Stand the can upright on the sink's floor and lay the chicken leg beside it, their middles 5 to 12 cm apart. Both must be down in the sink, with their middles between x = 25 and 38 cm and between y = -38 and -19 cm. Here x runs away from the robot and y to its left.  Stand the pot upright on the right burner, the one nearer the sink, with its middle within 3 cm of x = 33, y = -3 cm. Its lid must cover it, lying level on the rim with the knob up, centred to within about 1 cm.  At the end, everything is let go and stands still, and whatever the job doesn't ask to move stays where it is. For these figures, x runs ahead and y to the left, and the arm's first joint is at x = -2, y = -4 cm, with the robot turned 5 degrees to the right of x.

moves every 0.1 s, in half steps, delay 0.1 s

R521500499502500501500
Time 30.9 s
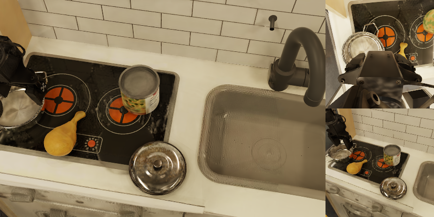C560 R448638335516598510405513529056

R543502495504500501500
R583500491512500503500
R618498491517500505500
R643494490521502506500
R652496488525504507500
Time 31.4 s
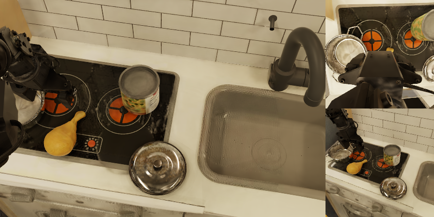C560 R465639333512597523402507520056

R636496486519510505500
R620496484514514504500
R585498489507510504500
R561500489503510503500
R533502492501508502500
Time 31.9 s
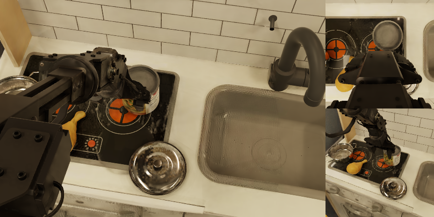C560 R486638332509594533402502520056

R517502496501508502500
R509502498
R505504497
R503502497
R505502497
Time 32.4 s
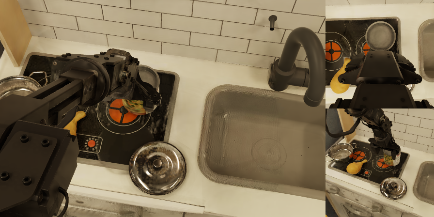C560 R489638331509594534402501522056

R503502497
hold
hold
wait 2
R499520504
R498542508498498499500
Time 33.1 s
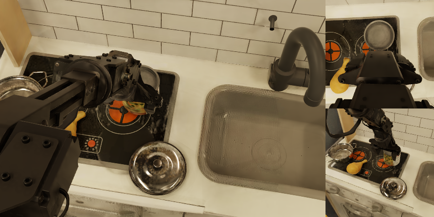C560 R489638331509593535403501523056

R494562507494498500500
R492576506492496500500
R495556517494496500500
R499534527
R505514543
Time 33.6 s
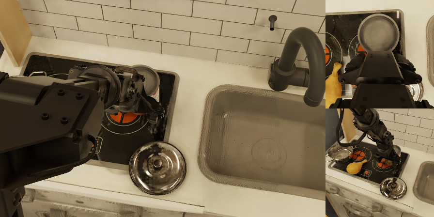C560 R491650335509594533403501523056

R507508551
R508506556
R509506554
R509506554
R507508553
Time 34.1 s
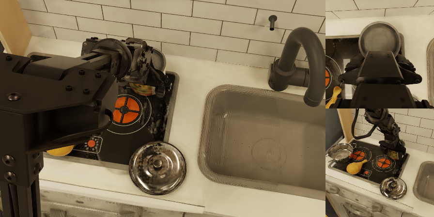C560 R494650348509594534403501523056

R505508545
R504508534
R501506529
R503504528
R502504525503498497495
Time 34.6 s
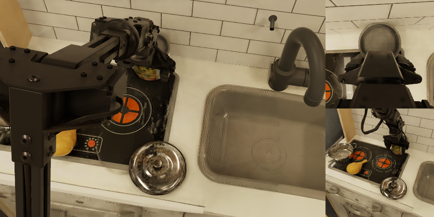C560 R495650353507596529403500524057

R501504521505498497495
R501504521507498498495
R499504520507498498508
R499502520507498498500
R503494511507500496500
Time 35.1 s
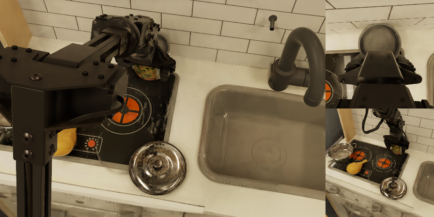C560 R495650353507596528403500524056

R503484503509500496500
R500472494509500498500
R498462483
R496462483
R495472486
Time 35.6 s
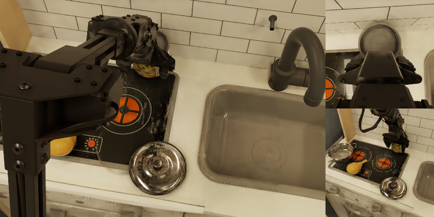C560 R494646352508594533403500524056

R498486493
R499494498
hold
hold
R513498491
R525500482498502499500
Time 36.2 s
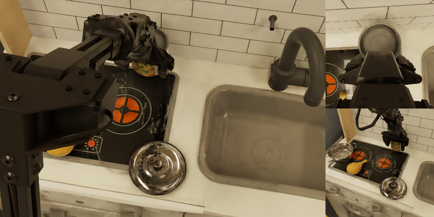C560 R494644351509594534403501523056

R552498466500510500500
R574498453500514500500
R591496443502520501500
R600496439502524501500
R605496436502526501500
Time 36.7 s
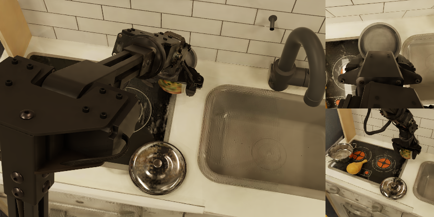C560 R509644340511594531405501530056

R606496434502526499500
R606498432502526499500
R604500432502526501500
R605512438500524500500
R604526442500520500500
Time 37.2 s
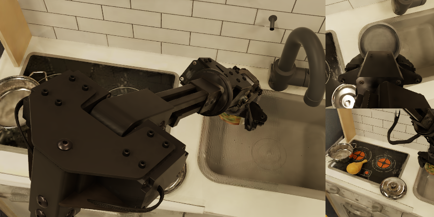C560 R532644325518594531411502545056

R596550455500514500500
R590570463499510502500
R576580476499508502500
R567582482499508502500
R549574488
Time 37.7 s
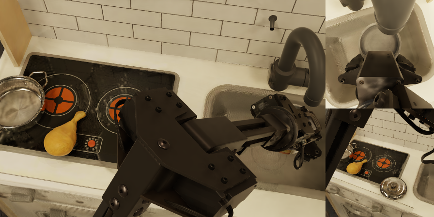C560 R552657319519594530413502549056

R537568491
R520552493
R510538494
R503520497502502501514
R504508501
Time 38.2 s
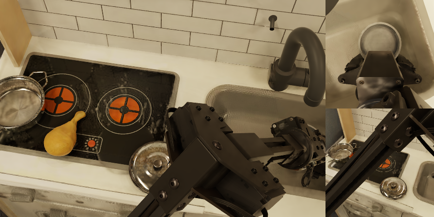C560 R556668318518594529413501550056

R504502501
R502504499
R502504499
R494510498499500502500
R488514497
R490516491498500501500
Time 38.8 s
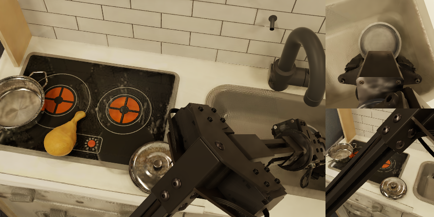C560 R556668318519593530414501550057

R489518487
R488516489
R493510494
R499504498
hold
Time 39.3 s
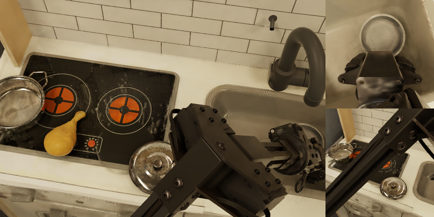C560 R555671317518594529413501550056

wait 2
R494484492
R490464489
R489424487
R497390489
R485384494
R471394499
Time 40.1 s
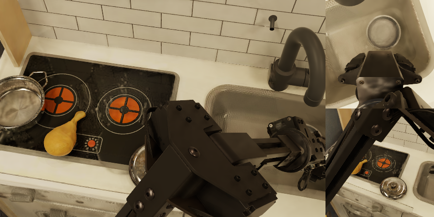C560 R552658314517594529414500551056

R433428505496496499500
R399454513492494500500
R369476520489488503500
R357480527489486503500
R353484526486486505500
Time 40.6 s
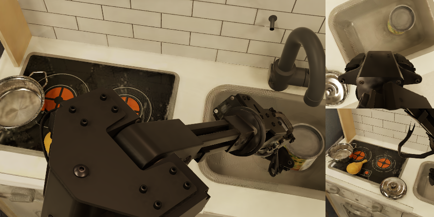C560 R532646312514596523416500555056

R352484528486484505500
R348486527486482507500
R347488522485482509500
R347488522486482507500
R347488518484482506500
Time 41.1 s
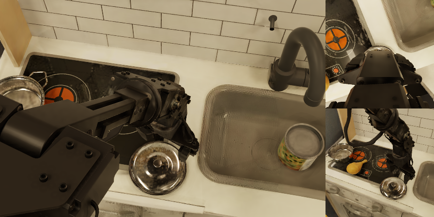C560 R496644317506599510416499554056

R349490517486480505500
R353490516489480503500
R375492511493482502500
R394492512495484503500
R424494507496488501500
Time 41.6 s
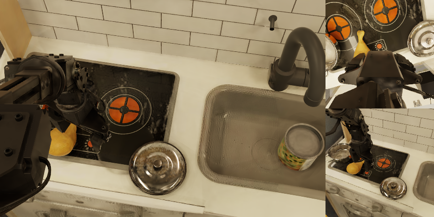C560 R469642319501600501413500549056

R445498504498490499500
R469498500498494499500
R486498498
R494500500
R496500501
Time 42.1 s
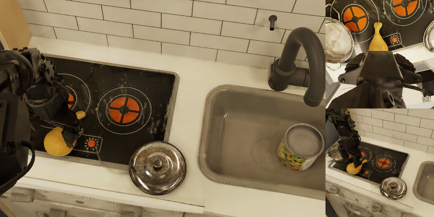C560 R461642320501600500411501545056

R496498499
R494498500
hold
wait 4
R504516499
R507534496
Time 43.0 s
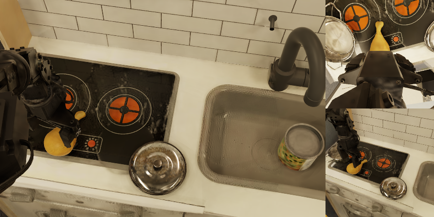C560 R461642320501600500410501545056

R510554492
R513564489
R509554490
R506540491
R505522495498502499495
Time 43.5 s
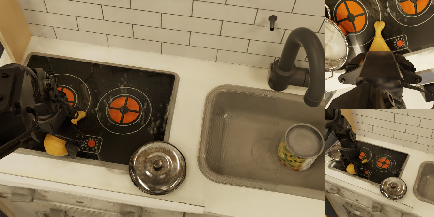C560 R461653320501600501410500544056

R505510495498500499495
R507504498498500499490
R507502498500502500490
R504502499500502500490
R504502499500502500490
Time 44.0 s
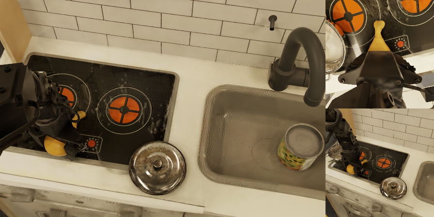C560 R461654320501600500410501544048

R504502499500502500495
R504502499500500500495
R502488501500500500495
R499474502500500500505
R497458503502498501500
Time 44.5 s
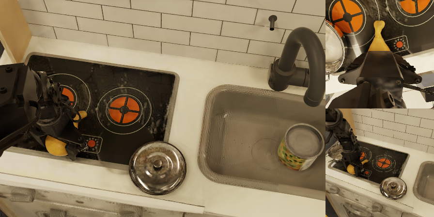C560 R461654319501600499410501544047

R494446509
R494454509506498500500
R492466508506498500500
R492480506
R494488507
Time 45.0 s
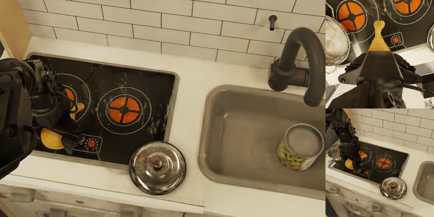C560 R461646319501600500410501544047

R495492505
R495492505
R495494505
R495494503
R497494503
R498496501
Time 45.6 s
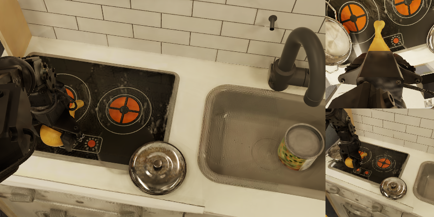C560 R461645320501600500410500544047

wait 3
R518502501500502500500
R541504502500506500500
R583504507500522500500
R619506510498534499500
R644508510500548500500
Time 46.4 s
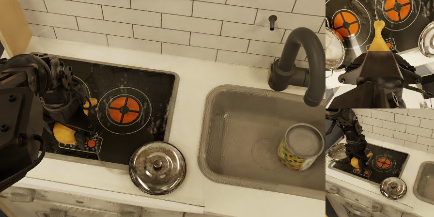C560 R472644322501600502414500551047

R655512507498556499500
R662514505498560501500
R662516503498560501500
R660518498498560501500
R658518497498558501500
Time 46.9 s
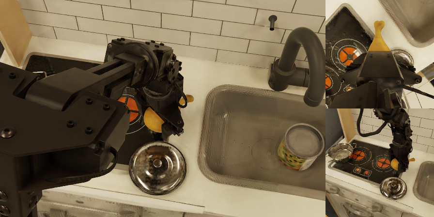C560 R503645326503600501439501579047

R644526496498550501500
R630534494499542502500
R594568487497526503500
R564596484499514504500
R535606484498506506500
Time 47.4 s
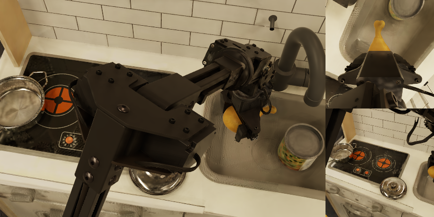C560 R533655327503600501467501594047

R518602486497504505500
R509576490
R503556490
R504528493500502500514
R505512495502502501509
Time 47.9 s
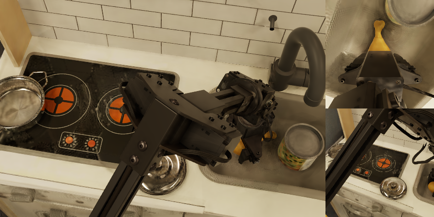C560 R535670326501600499468501595048

R503506495502502501506
R503506495
R503506495
R503504495
R501504496
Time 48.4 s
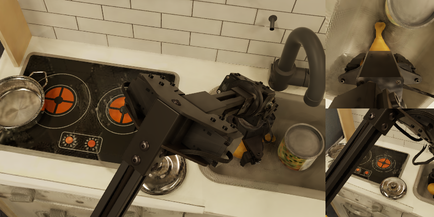C560 R535670326502600500468500595055

R499504496
hold
hold
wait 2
R498482499
R496464501
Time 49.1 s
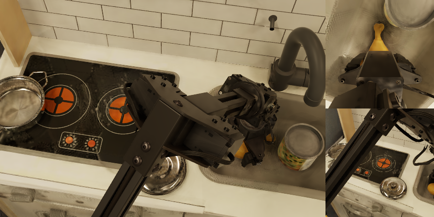C560 R536671325501600500468500595055

R491426504498498499500
R487392509
R465392514501492496500
R443408514503490497500
R402440518501474498495
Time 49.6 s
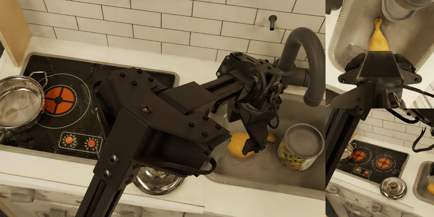C560 R531652325500600500468500595055

R375464521501460498495
R356478523501448498492
R353480526501442498495
R351482525501438498493
R349484523501436498495
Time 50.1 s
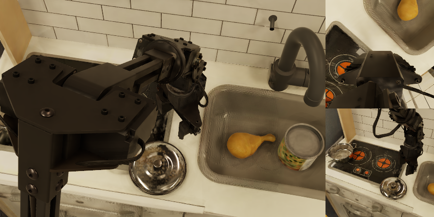C560 R500647328499600499437501578045

R348486521501436498493
R348486521501434498495
R353488518501440498490
R356488514501446498492
R376488509501458496495
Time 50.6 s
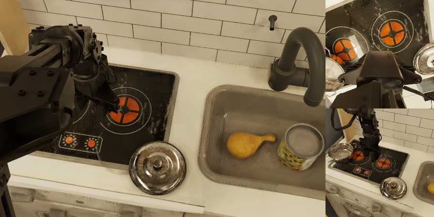C560 R471646332499600499411500546033

R394490510501466496500
R425494503501476498500
R448496503501484498500
R473498499499492498500
R487498501
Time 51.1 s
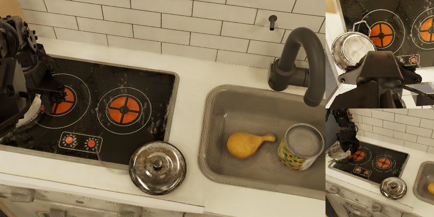C560 R453644334500600500404500528030

R494498498
R496498501
R496498501
R496498501
hold
hold
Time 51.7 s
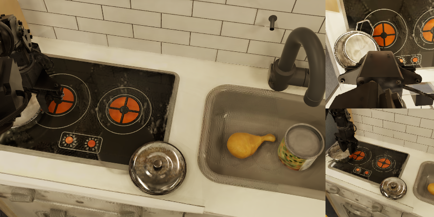C560 R452644334501600499404501527030

hold
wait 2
R502522499
R503544497501500502500
R503552495
R504548493
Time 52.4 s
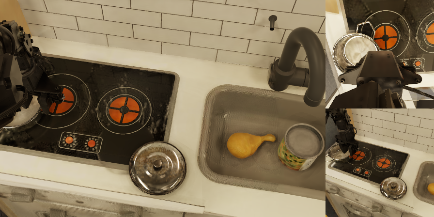C560 R452648335501600501404500527030

R502530494498502499470
R503512497498502499470
R502504499499502502483
R502502499499500502492
R502502499500502500492
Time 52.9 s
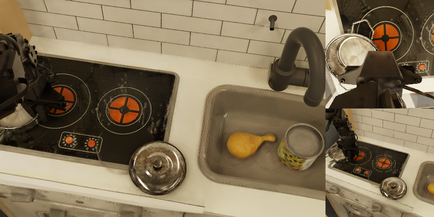C560 R452653334501600500404501527009

R502502499500502500492
R500488500
R501474502
R505460505502500501492
R510450509
R512456509
R514468508
R513480507
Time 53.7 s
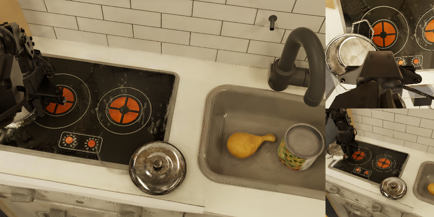C560 R453647333501600498403502526009

R507486506
R505490505
R503490505
R503492505
R503492505
R503494503
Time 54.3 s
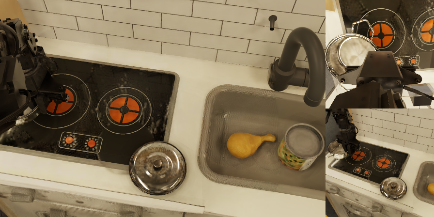C560 R454645334501600499404501526009

R499496502
hold
hold
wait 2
R519502497502506501492
R540504496502512501492
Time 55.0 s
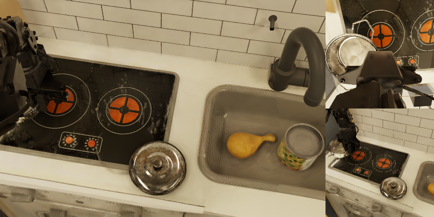C560 R454644334501600500404501527009

R579506491500528500492
R609510487500542500492
R630512484500554500492
R638510484500562500492
R624510485500552500492
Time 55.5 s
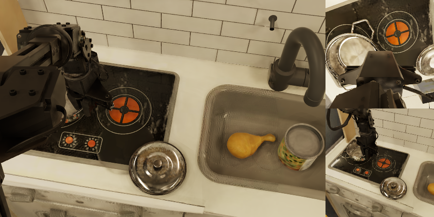C560 R478646332502600500417501555009

R607510484499540502492
R571522488499526502492
R546534491499518502492
R520538495498508501492
R507538498
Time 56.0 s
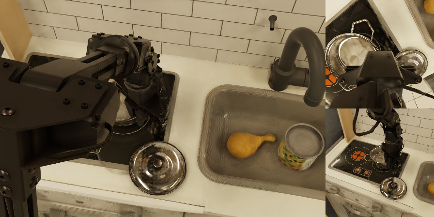C560 R493650329501600500429501571009

R500524500
R498512499
R498506499502502501520
R499504502502502501520
R499504498500500500515
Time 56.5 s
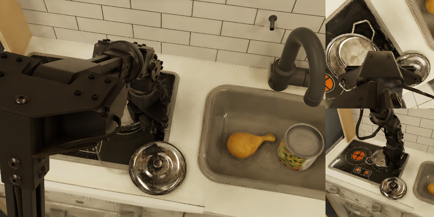C560 R494652330501600500430501571019

R499504498
R499504498
hold
hold
hold
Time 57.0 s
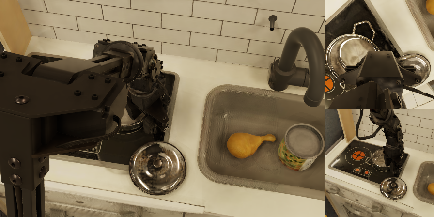C560 R494652330502600501430501571027

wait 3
R498482499
R498464499
R498452493
R501444490502498499500
R511462464
R522484438
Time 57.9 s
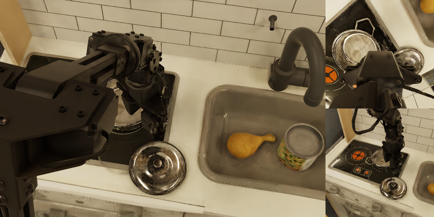C560 R493645328501600500429501571027

R532494426
R535494429502506499500
R528494447502506499500
R520496462
R513496483
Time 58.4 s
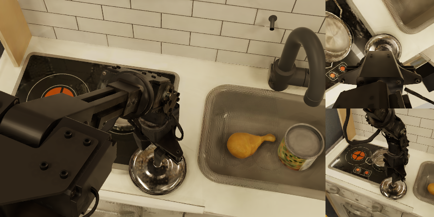C560 R498645312501600499429502571027

R506496493
R502496501
hold
hold
hold
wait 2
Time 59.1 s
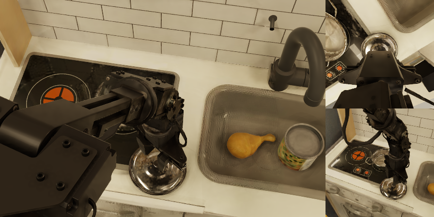C560 R499645311502600500430501571027

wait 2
R499514498
R495528497498502501500
R493542496
R493552494
R493544494495500503500
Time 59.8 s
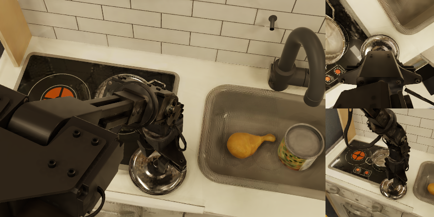C560 R499650311502600502430500571027

R493534494495500503500
R497518497498500501472
R496508499498498501472
R498506499498498501485
R497506497498500501487
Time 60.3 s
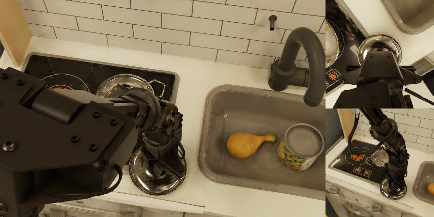C560 R499653311501600501431500572014

R497506497498500501487
R496506499498498501487
R498488499
R500468500
R503446505501500498490
R505428514505500495490
R503440521508498494490
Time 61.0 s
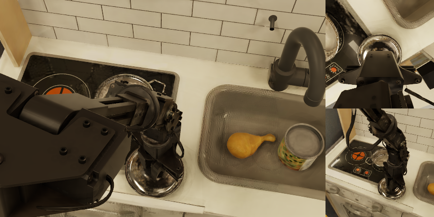C560 R498649309499600496431502572014

R499458527507498496490
R498478516
R499486510
R500490506
R501492504
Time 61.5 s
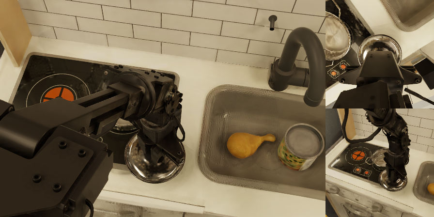C560 R498643312500600499431501572014

R501492504
R502492507
R501494504
R499496502
hold
hold
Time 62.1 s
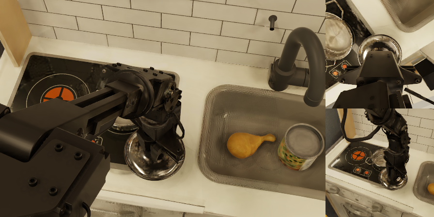C560 R498642313500600500431500572014

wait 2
R494502515
R486502531
R469506556
R457512571
R450514580496494499490
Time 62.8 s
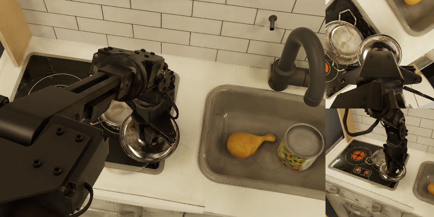C560 R495641321501600502433499574014

R450516580496494499490
R459522562496494499490
R467526547498494499490
R480528522
R492530506
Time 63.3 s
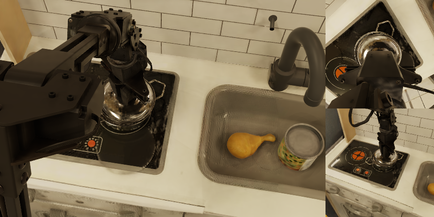C560 R487644337501600501431500573014

R498522499
R502510501
R502510501
R501512498
R502508499
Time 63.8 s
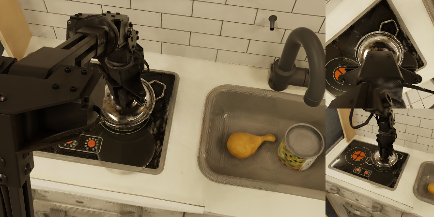C560 R486646337501600500431500572014

R502506501
R500506500
R502504499
R501506498
hold
R499496502
R500490506
R498498506
R497504505
R495502503
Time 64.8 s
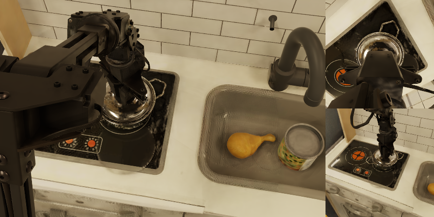C560 R486646339501600501431500572014

R496502501
hold
R496502499
R497500497
R497500497
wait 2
R498500499498502501514
R498500499498500501513
R498500501500500500510
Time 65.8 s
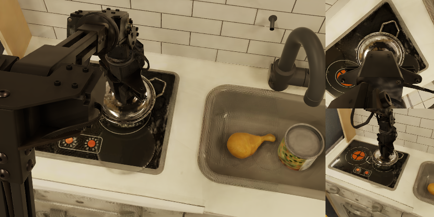C560 R486646339501600501431500572020

hold
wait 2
R502484499
R502468501
R491448504504500501507
R477432509506500500507
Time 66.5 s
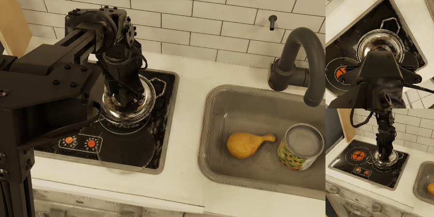C560 R485645338501600498431502572026

R452424510509500498516
R431426513509498498513
R429436512507494498519
R437444511507494498513
R454458509506494500507
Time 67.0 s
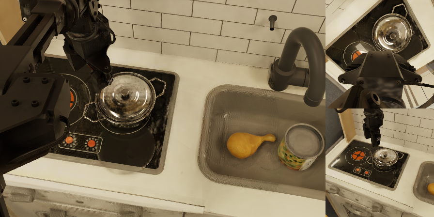C560 R472631339501600499432502574055

R469466508506496500500
R484478506
R493484504
R499488504
R501490504
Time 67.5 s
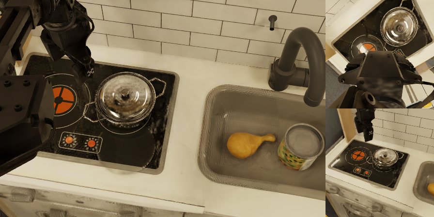C560 R468628339501600500431500573055

R501488504
R499490504
R501492504
R499494502
hold
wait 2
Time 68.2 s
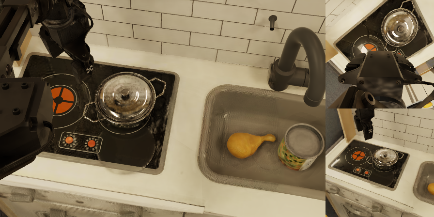C560 R468626340501600502431500573055

hold
hold
hold
hold
hold
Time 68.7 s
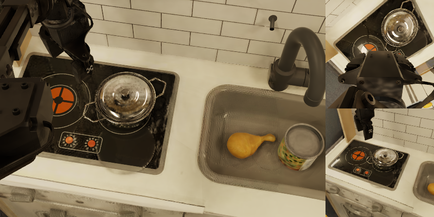C560 R468626340501600502431500572055

hold
hold
hold
hold
hold
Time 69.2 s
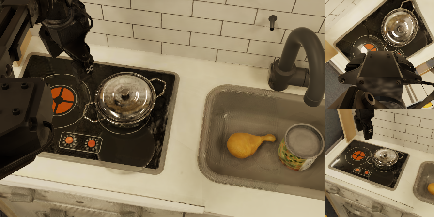C560 R468626340501600502431500572055

done
